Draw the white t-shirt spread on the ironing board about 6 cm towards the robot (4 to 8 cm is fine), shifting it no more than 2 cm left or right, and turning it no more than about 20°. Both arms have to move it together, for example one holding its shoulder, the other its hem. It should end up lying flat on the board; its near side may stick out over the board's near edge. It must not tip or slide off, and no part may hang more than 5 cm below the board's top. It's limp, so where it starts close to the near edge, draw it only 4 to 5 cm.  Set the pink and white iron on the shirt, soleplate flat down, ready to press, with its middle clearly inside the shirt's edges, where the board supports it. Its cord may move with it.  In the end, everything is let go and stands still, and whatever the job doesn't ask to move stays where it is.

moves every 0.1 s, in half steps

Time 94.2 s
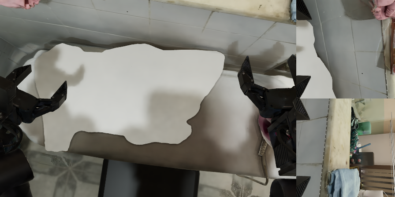C581 R572669308495530595600503505103e571694183 L433697300532558575591501460103e428691181

R496524498494504501460 L490514503496496500460
R492548499490508501460 L478530506494492501460
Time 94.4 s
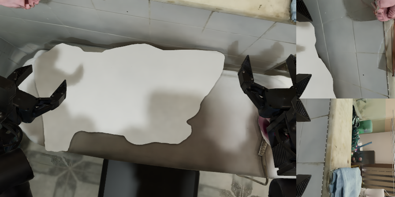C581 R572672308497532595600503502091e570694182 L432699300531559575592501461090e429691181

R482576496482512504460 L467548511492486501460
R479594494478514504464e485500485 L461558514488484501465
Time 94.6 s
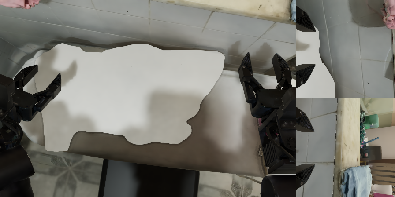C581 R570680308502538592600504496062e567694181 L428705302526562574594500467062e429691182

R473606494476514504480e485500485 L457566514486482501480e491502515
R479618494474516500489 L451568517486480501489e490502517
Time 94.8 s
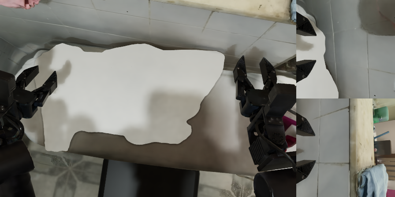C581 R569691307507546589599504490049e565694180 L423712303521565573596499473049e429691184

R471618493472518503500 L449572515486480501500
R467618493472518505500 L451572517486482501500
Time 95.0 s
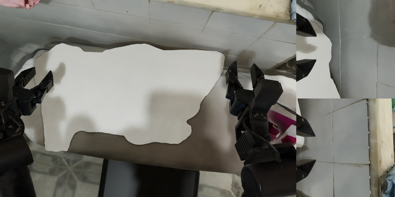C581 R567703306513555583598503482047e561695180 L418719304515569570598499480047e428692186

R467616495472518505500e489500511 L452572519486480501500
R474614496474518504500 L452570519486480501500
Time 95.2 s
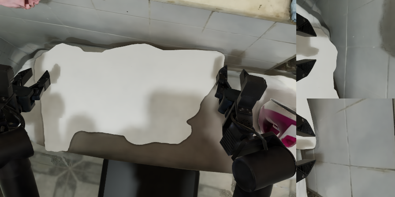C581 R564715306518563576597503475047e559695181 L412727306509573568599499488047e429693189

R478612496474518504500 L456570518486480501500e498504538
R475614494472518507500 L454572518486480501500e496504541
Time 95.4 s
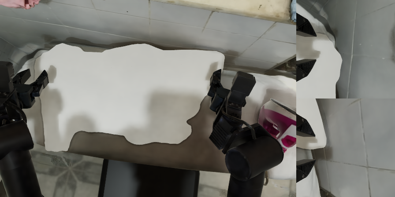C581 R562727305522570568595502468047e559695184 L407734307504577564600499495047e429693193

R478602498474516506500 L455562516488484501500
R482586500478514506500 L461552516490486501500
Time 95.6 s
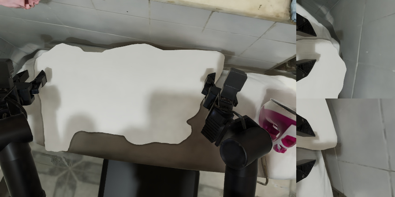C581 R560737304524576560593501462047e559695187 L403741308500579561600499501047e429693196

R484564502484512505500 L469538513492488501500
R488550499486510505500 L477528512494490501500
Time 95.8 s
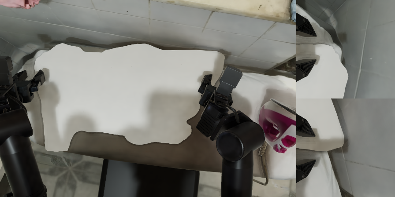C581 R559743304525580555591501458047e559695189 L400745310497581559600500505047e430694199

R490532501492506503500 L483518508496492500500
R494520503496504500500 L488512505
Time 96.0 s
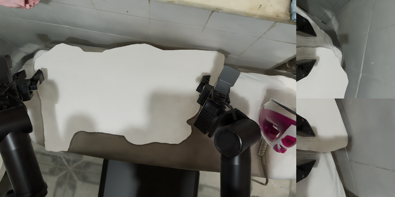C581 R558746304525581552590500456047e559695191 L399746310496582557600500507047e430694201

R496510500e519498508 L496506502e488498501
R496502502e521500506 Le488498499
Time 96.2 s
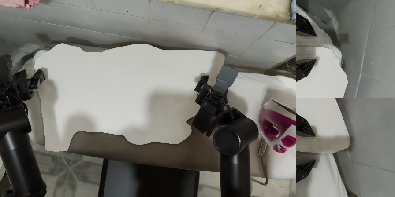C581 R557747304525582552590500456047e560695191 L399747311496582558600499507047e429694201

R506500501 L494500499
hold
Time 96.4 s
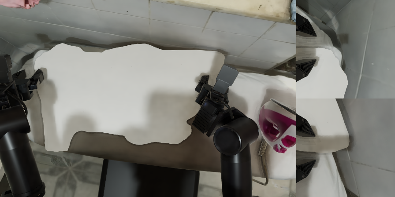C581 R558747304525582552590500456047e562695192 L398747311496582558600500507047e429693201

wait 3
R502504500 L502504500
R502506500 L504508500
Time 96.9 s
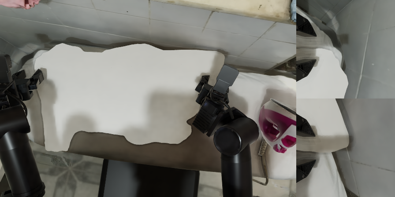C581 R558747304525582552590500456047e562695192 L398747311496582557600500507047e429693201

R502506498e532498503 L504506500
R502508498e541496504 L504510500
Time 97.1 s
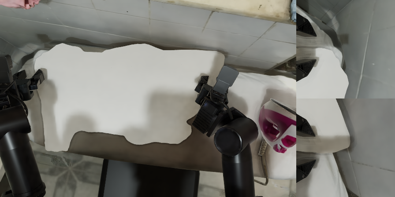C581 R558748304525582552590501456047e565694192 L398748311496582557600500507047e429694201

R506510499 L502510500
R500512500 L504512498e489498495
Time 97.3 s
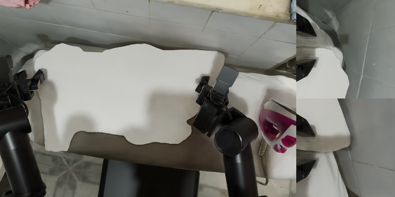C581 R558749304525582552590500456047e568694192 L399749311496582558600500508047e429693201

R498508500e529496507 L502510500e485496493
R500508500e539494510 L498510498
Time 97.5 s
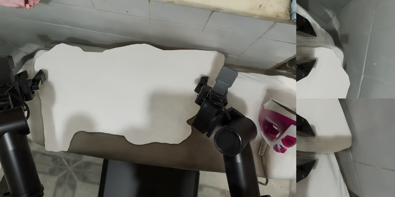C581 R558750304525582552590501455047e570694192 L399750311496582557600500508047e427693200

R506508501 L500510500
R502510502 L502512500
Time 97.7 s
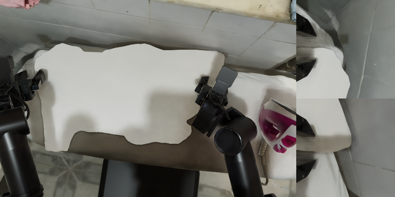C581 R558750304525581552590500456047e572693193 L398750311496581558600500507047e427693200

R500500500 L500500500
R500500500 L500500500
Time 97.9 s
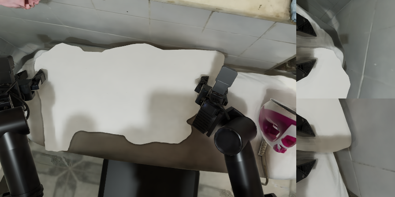C581 R558750304525581552590500456047e572693193 L398750311496582558600500507047e427693200

hold
hold
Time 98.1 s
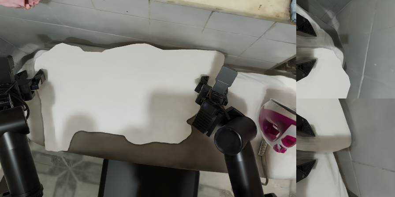C581 R558750304526581552590500456047e572693193 L398750311496582557600500507047e427693200

R500504500500500500484 L500504500502500500484
R500506500500500500484 L500506500502500500484
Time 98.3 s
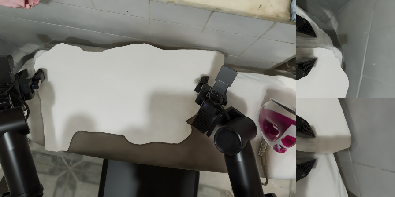C581 R557750305525581553590501456040e572693193 L399750312496581559600500507040e427693200

R502506498500500500460 L502508496498500500460
R506506495500502498464e516496502 L495506494498500500464
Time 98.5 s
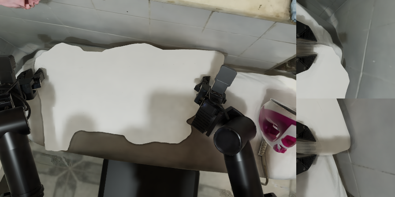C581 R556750305524581553590503456017e572693193 L401750312498581559600498506019e428693200

R509508493498502498475e516496502 L487506493498498502474
R517510492498500496492 L475504490499496506490
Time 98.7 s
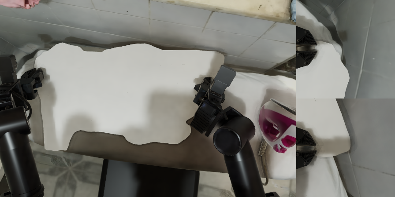C581 R555750305523581553590503457009e573693194 L402750312499581559600497505011e428693200

R518508494498502496492 L477502490499496506490
R518508494498502496492 L477502490497496506490
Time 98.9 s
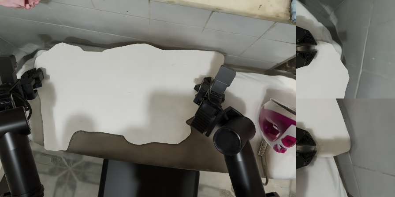C581 R555750305523581554590503457009e574693194 L402749312499581559600498505011e427693200

R518508494 L477504490497496506490
R518506494 L477504490498496504490
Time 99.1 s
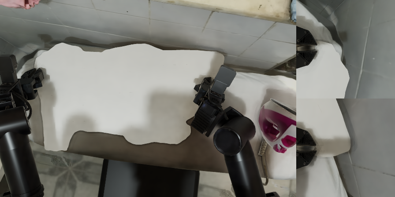C581 R555750305523581553590503457009e574693194 L402750312499581559600498505011e427693200

R518506494 L477504490498496504490
R518506494 L477504490498496504490
R518506494 L477504490498496504490
R518506494 L477504490498496504490
R518506494 L477504490498494504490
R518506494 L477504490498494504490
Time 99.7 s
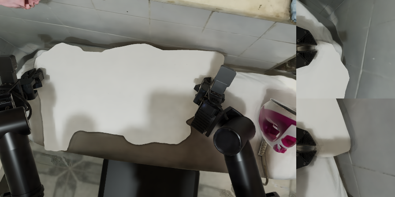C581 R555750305523581553590503457009e574693194 L402750312499581559600497505011e428693200

R518506494 L477504492499496506490
R518506494 L477502492499496506490
R518506494 L477502492499496506490
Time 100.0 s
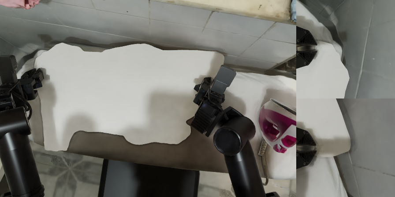C581 R555750305523581553590503457009e574693193 L402750312499581559600498505011e428693200

R515496485 L476492482496496504490
R512486475 L477484470496496504490
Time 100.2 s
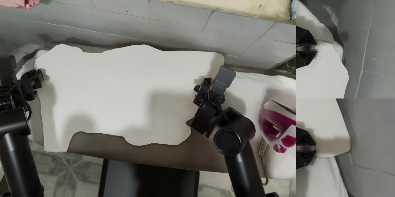C581 R555749303523582553590502457009e574693192 L402749310499582558600498506011e427693199

R508490459 L478486458498496504490
R505494451e527496463 L481488450
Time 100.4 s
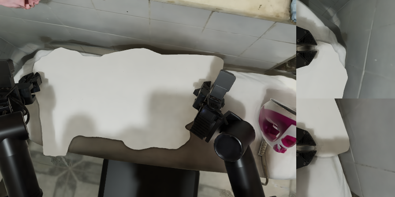C581 R554748299523582553590502457009e575693190 L401747306498582558600498506011e427693196

R503502451e529494467 L485498449
R502506460 L488504455e493490448
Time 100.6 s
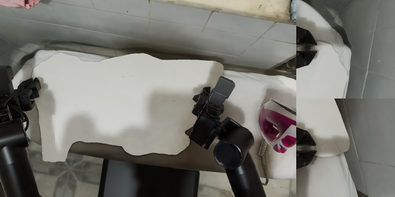C581 R554748295524582553590502456009e577693186 L401747302497582558600498507011e428693191

R503508470 L489506467e488490459
R500508478 L488506475
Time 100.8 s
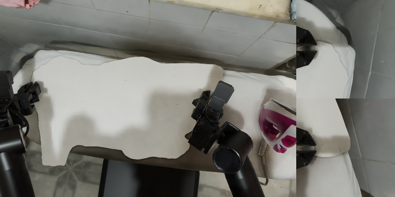C581 R554749292524582552590501456009e578692184 L400748299497582557600499507011e427692188

R503504490 L489504487
R506500495 L491500495
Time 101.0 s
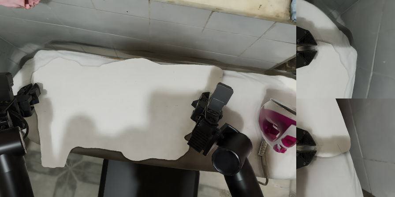C581 R554749292524582552590501456009e578692183 L400748298497582557600499507011e426692187

R506500499 L492498499
R506500499 L492498499
R506500499 L492498499
R506500499 L492498499
R506500499 L494498499
R506500499 L494498499
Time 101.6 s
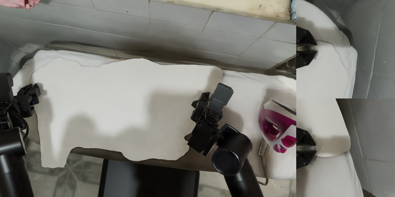C581 R554749291524582552590501456009e578692183 L400748298497582557600499507011e427691187

R506500501500500498531 L494498501500500502529
R506500501500500498531 L494498501500500502529
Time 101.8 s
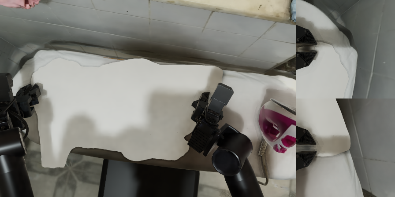C581 R555749291525581552590500456021e578692183 L399748298496582557600500507022e426691187

R504500500500500498526 L496498500502500502525
R494500501500500502510 L506500501502502500510
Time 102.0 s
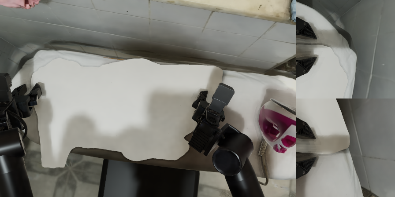C581 R555749291526581552590500456038e578692183 L398748298495581558600501508037e426691186

R494500501 L508502499
R494500501 L506500501
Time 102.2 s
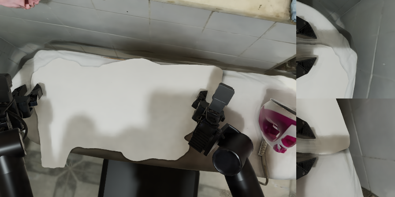C581 R555749291526581552590500456039e578692183 L398748298495581558600501507039e426691186

R494500501 L504500502
R496500500
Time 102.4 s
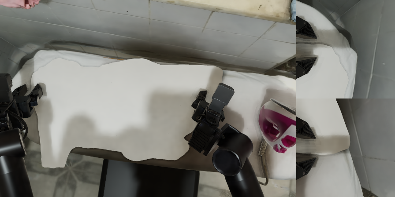C581 R555749291525581552590500456039e578692183 L399748298495581558600501507039e426691186

R498484500500500500508 L502484502500500498507
R498468500500500500508 L502468500500500498507
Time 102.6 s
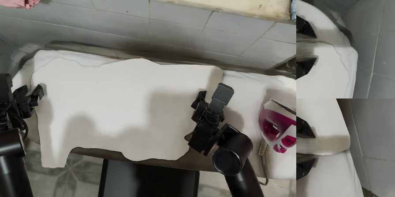C581 R554748291525582552590500456043e578692183 L399747297496582557600499507042e426691186

R513442493513500505506 L495446507502500502506
R527426483523500512500 L490438505
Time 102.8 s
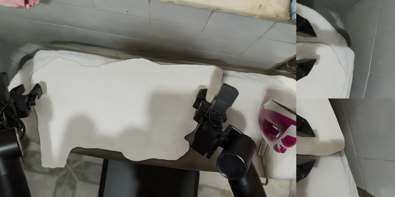C581 R555740291522579557590506456046e581691179 L399742297496582557600500507045e425691187

R545426446529500509500 L490432505
R549426423535498505500 L488432505
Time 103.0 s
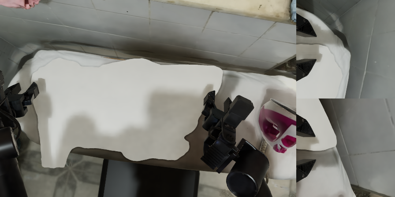C581 R560731287520571567589515458046e587687168 L399736297496582557600500507046e423691189

R546452393533496493513 L488432501
R543474379533496483513 L487434495
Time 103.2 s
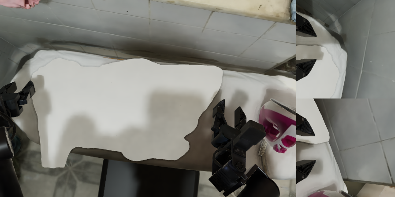C581 R566725278522559578590517461052e593678153 L398729297497581558600499507046e420690190

R536500370528496477519 L487442493
R536516370524496476513 L485452485e400446483
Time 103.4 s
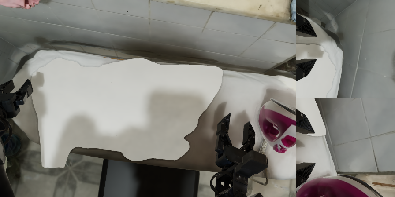C581 R570722267526546585592514464063e595668141 L399725296498580560600499505046e416688189

R541526378522496474517 L478462484494496503500e400444487
R550524387523498472512e472452440 L478460484494496503500e413448492
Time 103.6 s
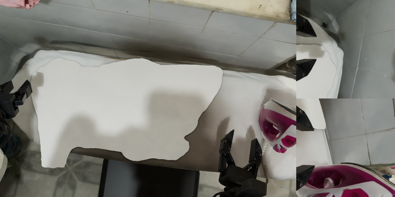C581 R574723256529534590594509466072e594662135 L399723295498581559600499506046e410685188

R561516404526498473513e466474459 L479464488e435458492
R576512414528500475508 L479476492e455468490
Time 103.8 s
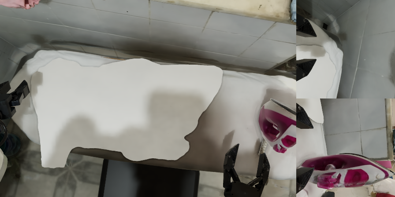C581 R581723247531521593595504468079e590660131 L398720295497581558600499507046e405681187

R579498438528500479505 L482494496
R576494457525498484500 L492502497
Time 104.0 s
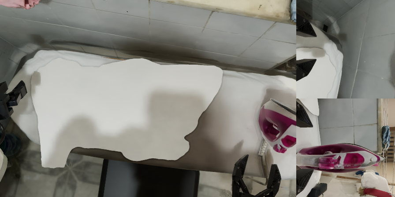C581 R588722241531509594595502468082e589661131 L397719294496582558600500507046e403680186

R560486480519498488500 L496500500
R549488489513498493500 Le475476486
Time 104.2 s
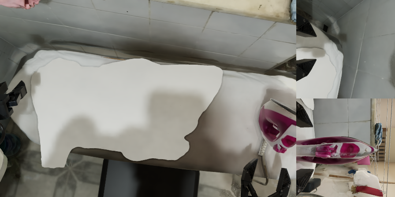C581 R594721239531502595595500469082e590662132 L397719295496581558600499507046e402679186

R524490498508498497500 L496498500e475476486
R510498501 L491506493
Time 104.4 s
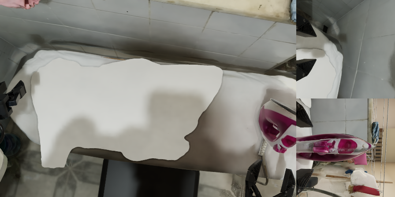C581 R596720239531500595595500469082e590663133 L396719294495582557600501507046e400677185

hold
L504496504
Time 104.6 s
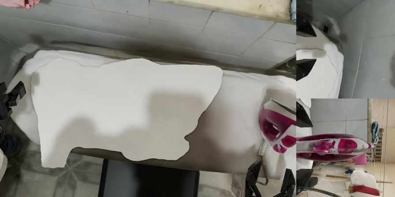C581 R596720239531500595595500469082e590663133 L396719294496582558600500507046e400677185

L502498502
hold
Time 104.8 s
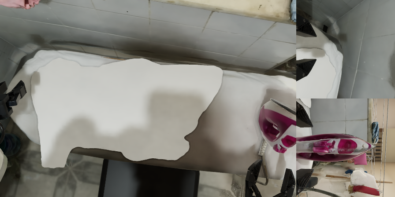C581 R596720239531500595595500469082e590663133 L396719294496581558600500507046e400677185

hold
hold
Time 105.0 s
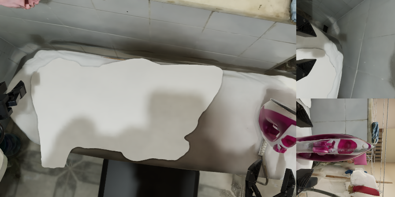C581 R596720239531500595595500469082e590663133 L396719294496582558600500507046e400677185

hold
hold
R506500522
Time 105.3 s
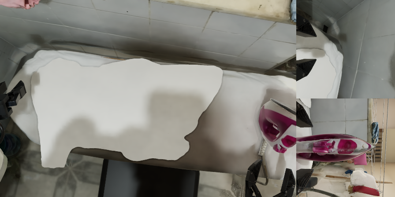C581 R596720240531500595595500469082e591663134 L396719294496582558600500507046e400677185

R512502543
R514498563502502500500
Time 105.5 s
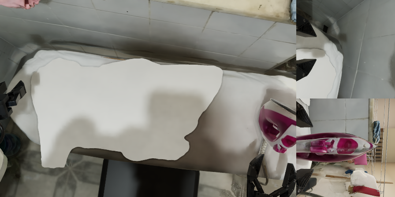C581 R598721244531500595595500469082e592665136 L396719294496582558600500507046e400677185

R515498571
R509498549
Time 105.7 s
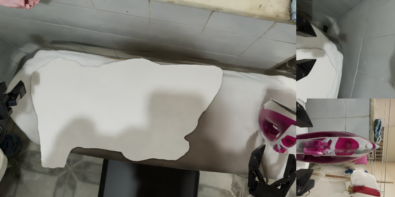C581 R599721251532500595595500468082e593667138 L396719294496582558600500507046e400677185

R508498539
R508502539
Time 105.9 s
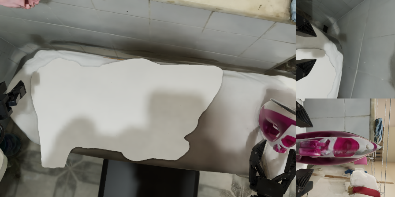C581 R600721255532500595595500468082e594668140 L396719294496582558600500507046e400677185

R507498535
R504498526
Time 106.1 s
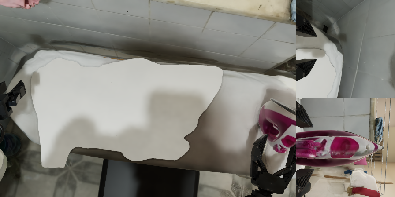C581 R601721258532500595595500468082e594669141 L396719294496582558600500507046e400677185

R501502512500500500460e492508503
R498502504500500500460e490506499
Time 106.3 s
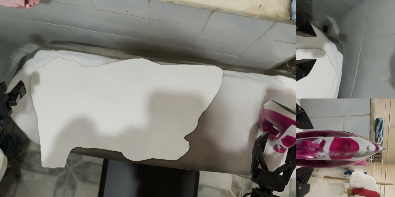C581 R601720259531499595595500469066e594669142 L396719294496582558600500507046e400677185

R500502498500502500460
R500502498500500500460
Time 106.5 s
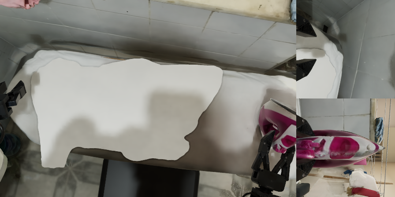C581 R601720259532499595595500468043e593670142 L396719294496582558600500507046e400677185

R500502498500500500460
R500502498500500500460
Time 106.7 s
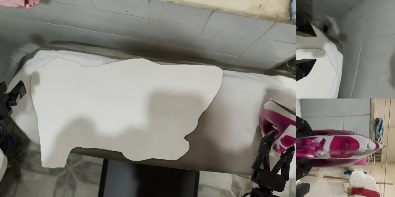C581 R601720259532499595595500468042e593670142 L396719294496582558600500507046e400677185

R500502498500500500460
R500502498500500500460
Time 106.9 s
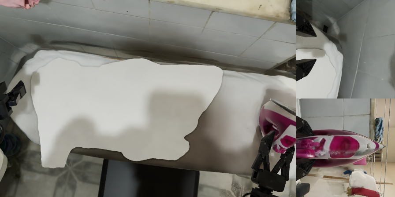C581 R601721259532499595595500468042e593670142 L396719294496582558600500507046e400677185

R500492502
R500482504
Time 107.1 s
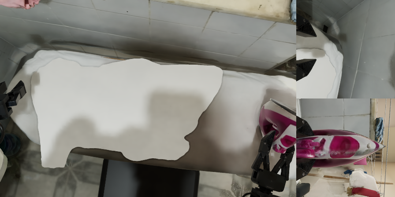C581 R601720259532500595595499468042e594669141 L396719294496582558600500507046e400677185

R503462506
R503446508
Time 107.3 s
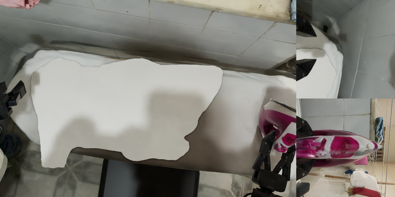C581 R601718259532501595595499468042e595667140 L396719294496582558600500507046e400677185

R503430508
R501424506
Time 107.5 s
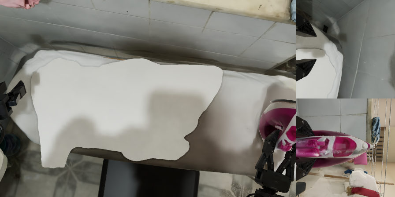C581 R602713259532502595595499468041e598663139 L396719294496582558600500507046e400677185

R498444504
R498466504
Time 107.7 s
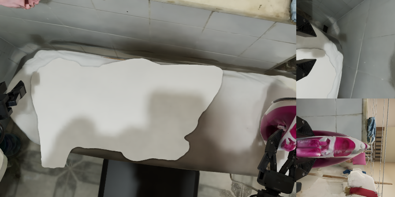C581 R602710259532501595595499468041e599661138 L396719294496582558600500507046e400677185

R498482504
R499482506
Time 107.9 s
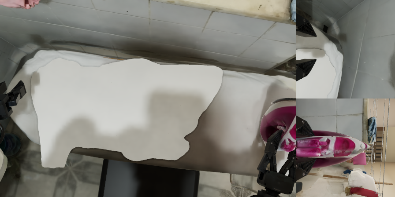C581 R602710259532502595595499468041e599661138 L396719294496582558600500507046e400677185

R499480506
R499480506
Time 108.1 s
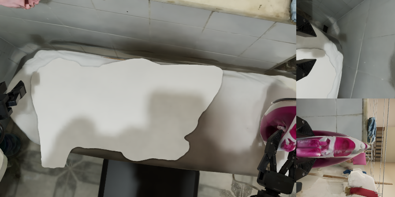C581 R602709259532501595595499468041e599661138 L396719294496582558600500507046e400677185

R501482506
R500490504
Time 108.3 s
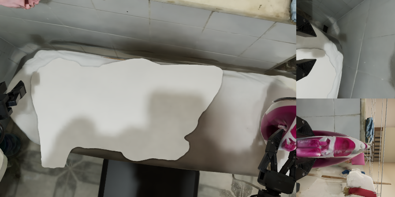C581 R602708260532500595595499468041e599661138 L396719294496582558600500507046e400677185

R500494504
R500496502
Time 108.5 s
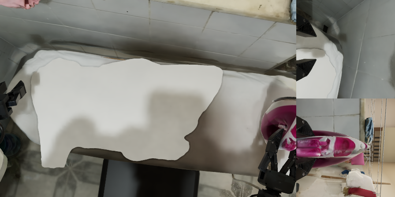C581 R602708260532500595595499468041e600661138 L396719294496582558600500507046e400677185

hold
hold
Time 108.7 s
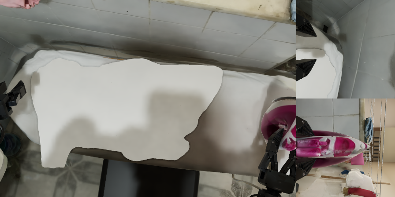C581 R602708260532499595595500468041e600661138 L396719294496582558600500507046e400677185

hold
hold
R482490506494502503490
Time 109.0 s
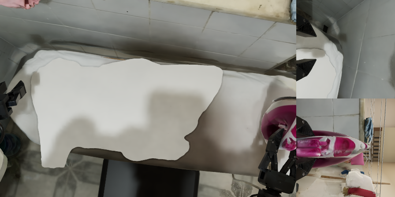C581 R601707260532500595595499468041e600660138 L396719294496582558600500507046e400677185

R463482512491502507490
R435478518485498511490
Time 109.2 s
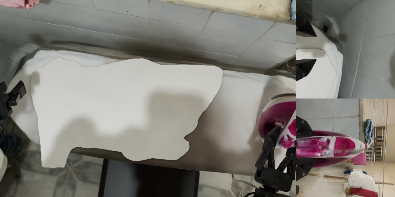C581 R597705262533505594594500467041e601659137 L396719294496582558600500507046e400677185

R420482524479496514490
R398482530476490518490
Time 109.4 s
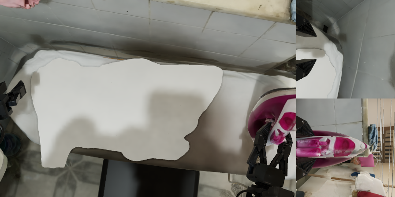C581 R589704265531515594595503468041e602657137 L396719294496582558600500507046e400677185

R391484534472486519490
R385488537470484519490e502522520
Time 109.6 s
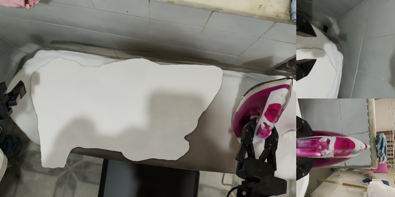C581 R578704268525528593596505472041e604658139 L396719294496582558600500507046e400677185

R385486541474482519490e491544531
R389488541474482519490
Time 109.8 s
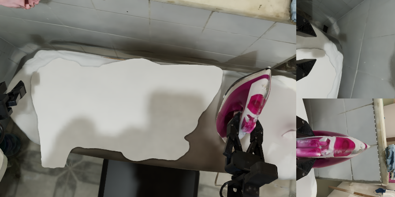C581 R567704271517540590597509477041e603663143 L396719294496582558600500507046e400677185

R393490542471482517490
R395488542473480515490
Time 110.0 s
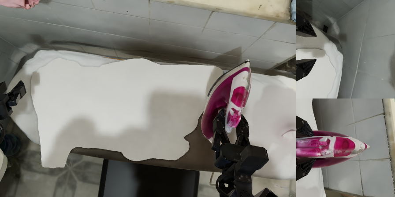C581 R556706274509552585598512482041e601670150 L396719294496582558600500507046e400677185

R398484544475480514490
R403490541475482512490
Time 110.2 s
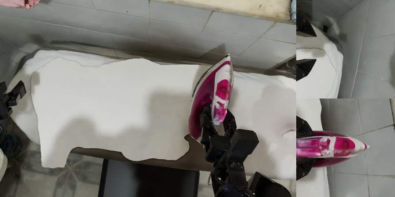C581 R546706277501562578598515487041e597679161 L396719294496582558600500507046e400677185

R405494541475482512490
R409504535471480511490
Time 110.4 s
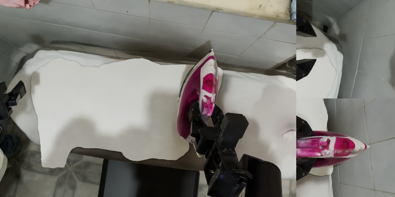C581 R537707279494570571598518491041e591686173 L396719294496582558600500507046e400677185

R406508531471478509490
R412510526471480507490e452522627
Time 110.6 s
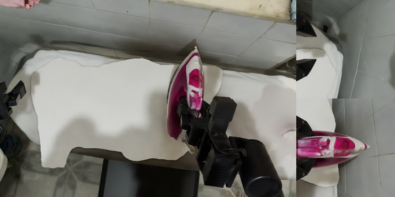C581 R529709282488578562598520495041e586690186 L396719294496582558600500507046e400677185

R413516516469480507490e500490633
R416522508466478505490
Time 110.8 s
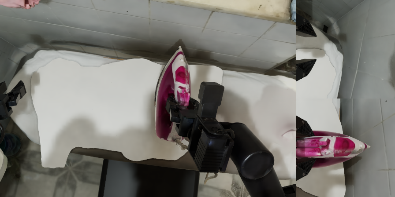C581 R520710282481584550597524498041e587688199 L396719294496582558600500507046e400677185

R430528501466476497490
R445530495467478493490e541424635
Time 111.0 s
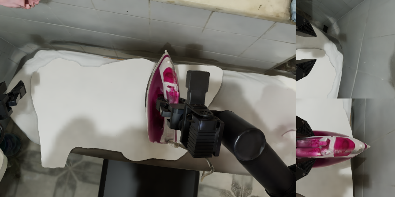C581 R514713282478590537597523501041e592681213 L396719294496582558600500507046e400677185

R451530491467478491490
R460534482467478489490
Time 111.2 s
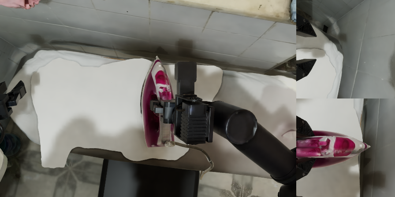C581 R510717280479595524598521504041e593675223 L396719294496582558600500507046e400677185

R464534475469480489490
R475534468471482487490
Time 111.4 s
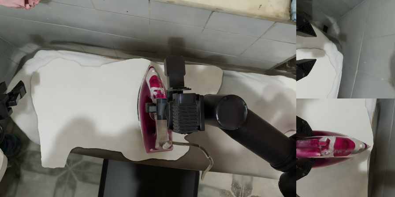C581 R507721277482598512598518508041e591670231 L396719294496582558600500507046e400677185

R483532465475484486490e484452562
R491526469479486488490
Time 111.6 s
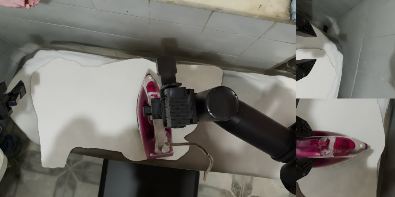C581 R506724274486599503599514510041e590666236 L396719294496582558600500507046e400677185

R497522470483488490490
R497518472487490491490e493472529
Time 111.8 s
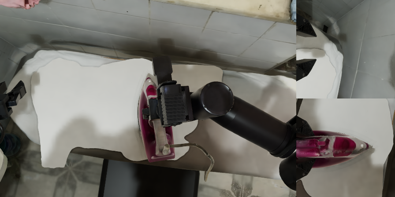C581 R506726272489599497599511512041e589664239 L396719294496582558600500507046e400677185

R498512476489492493490e497468528
R499504488496494496490
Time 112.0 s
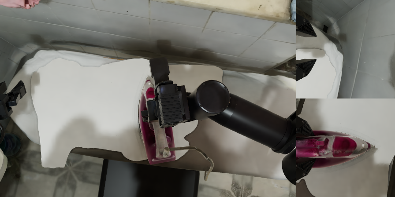C581 R507727270492600495599509513041e589661241 L396719294496582558600500507046e400677185

R497502494
R493502493
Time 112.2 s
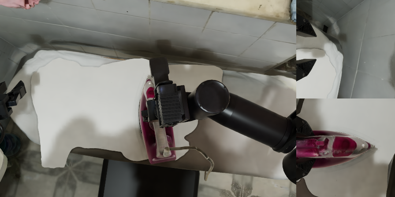C581 R507727271492600495599508513041e589661242 L396719294496582558600500507046e400677185

R495502490
R495502492
R493500493
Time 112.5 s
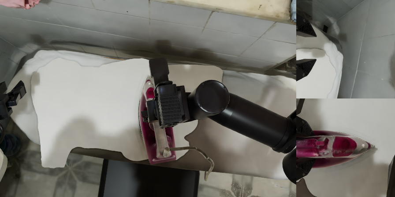C581 R507727270492600495599509514041e589661242 L396719294496582558600500507046e400677185

R495500494
R498500496
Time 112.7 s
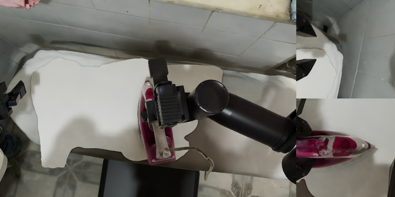C581 R506727270492600494599509515041e588661242 L396719294496582558600500507046e400677185

hold
hold
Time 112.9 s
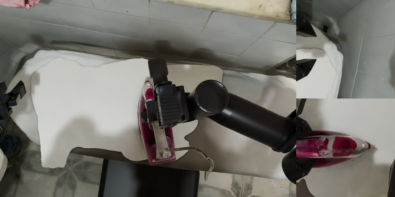C581 R506727270492600494599509515041e588661242 L396719294496582558600500507046e400677185

hold
R500506498
R500512498
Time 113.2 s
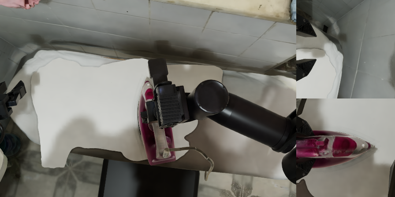C581 R506727270492599494598509515041e589660242 L396719294496582558600500507046e400677185

R500512500e505476514
R500514498e506468520
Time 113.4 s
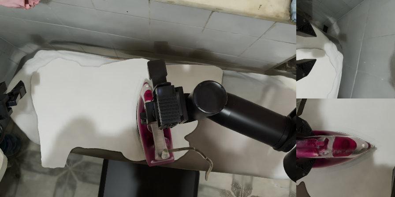C581 R505729269491599493598510515041e589659243 L396719294496582558600500507046e400677185

R507512505
R509510505
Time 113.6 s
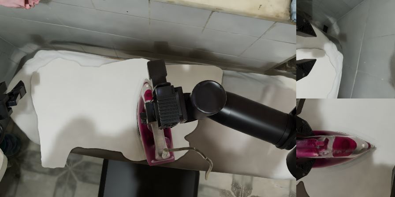C581 R505730269491599494598510515041e589657244 L396719294496582558600500507046e400677185

R506512503
R504516504e503470516
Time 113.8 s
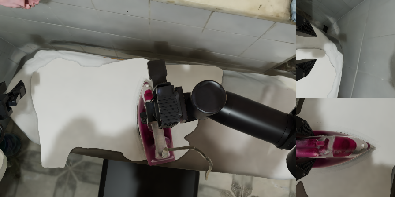C581 R505730270491599494598510515041e589656245 L396719294496582558600500507046e400677185

R506516499e504462520
R510518497
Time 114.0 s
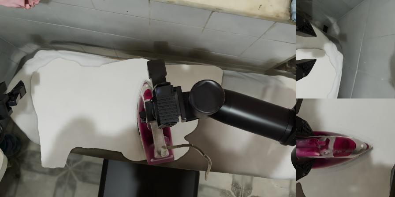C581 R505731270490599494598510515041e589653246 L396719294496582558600500507046e400677185

R510522497
R510522495
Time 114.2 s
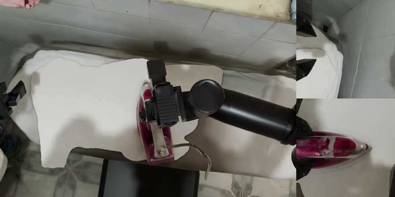C581 R504731271490599495598511515041e589652247 L396719294496582558600500507046e400677185

R500500500500500500490
R500500500
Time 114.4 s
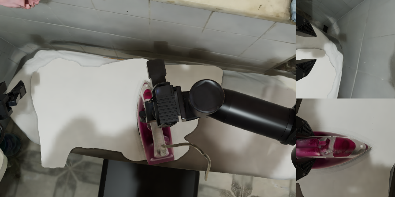C581 R504731271490599495598511515041e589652247 L396719294496582558600500507046e400677185

hold
hold
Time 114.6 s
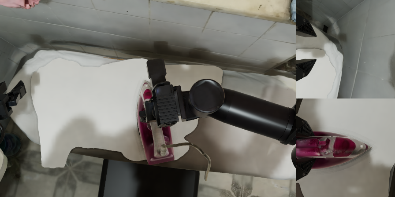C581 R504731271490599495598511515041e589652247 L396719294496582558600500507046e400677185

R502504498
R502504498500500500532
R502504500500500500532
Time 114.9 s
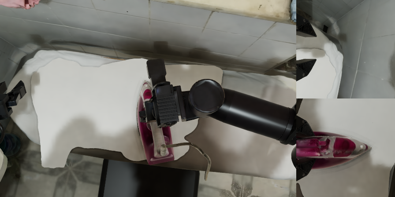C581 R504731271490599495598511515051e589652247 L396719294496582558600500507046e400677185

R502504500500500500529
R502504500500500498513
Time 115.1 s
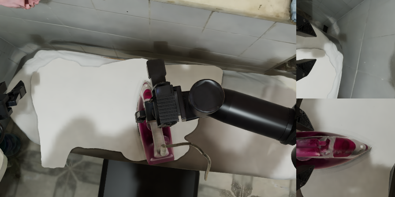C581 R504731271490599495598511515070e589652247 L396719294496582558600500507046e400677185

hold
hold
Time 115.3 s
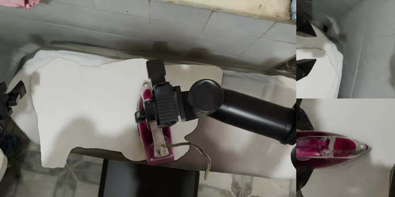C581 R504731271490599495598510515072e589652247 L396719294496582558600500507046e400677185

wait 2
R502482500
R500464500
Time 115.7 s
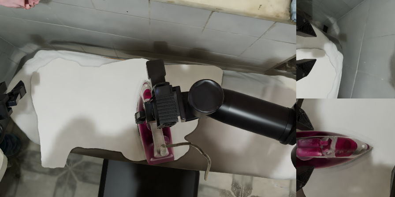C581 R504730270491599494598510515072e589652247 L396719294496582558600500507046e400677185

R498438504
R501424506e516442519
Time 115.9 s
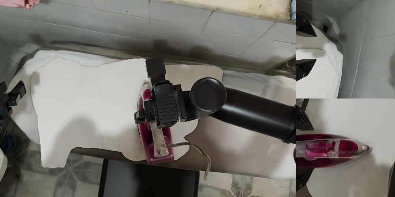C581 R504723269490599493598510515072e590649248 L396719294496582558600500507046e400677185

R501424508e516432521
R507430511
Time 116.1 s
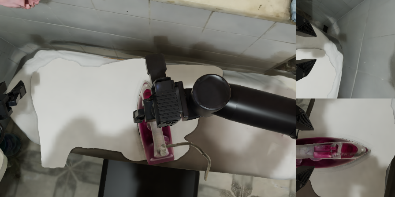C581 R504716270490599493598511515072e591643250 L396719294496582558600500507046e400677185

R505460508
R501484508
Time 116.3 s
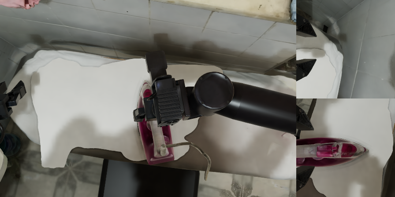C581 R504713270490599494598510515072e591641251 L396719294496582558600500507046e400677185

R502498504
hold
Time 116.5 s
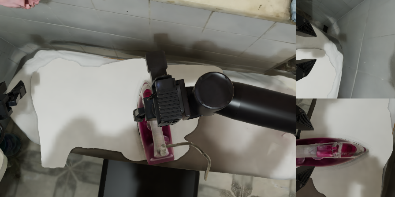C581 R504713270491599494598510515072e591641251 L396719294496582558600500507046e400677185

hold
hold
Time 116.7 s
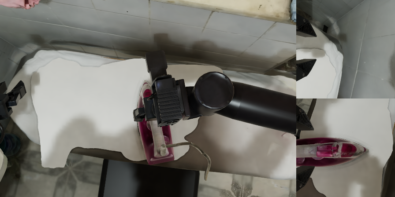C581 R504713270491599494598510515072e591641251 L396719294496582558600500507046e400677185

hold
hold
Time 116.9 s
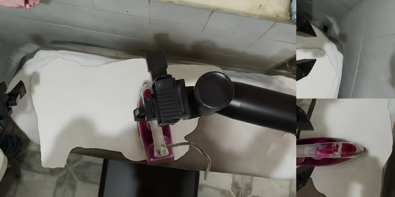C581 R504713270491599494598510515072e592641251 L396719294496582558600500507046e400677185

hold
hold
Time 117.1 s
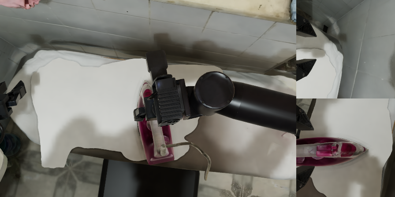C581 R504713271491599495598510515072e592641251 L396719294496582558600500507046e400677185

hold
hold
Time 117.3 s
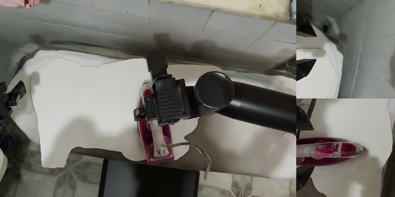C581 R504713271491599495598510515072e592641251 L396719294496582558600500507046e400677185

hold
hold
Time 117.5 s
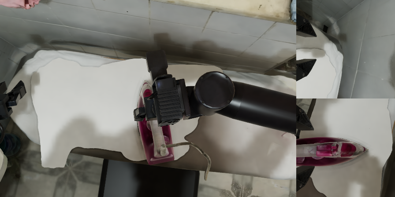C581 R504713271491599495598510515072e592641251 L396719294496582558600500507046e400677185

done
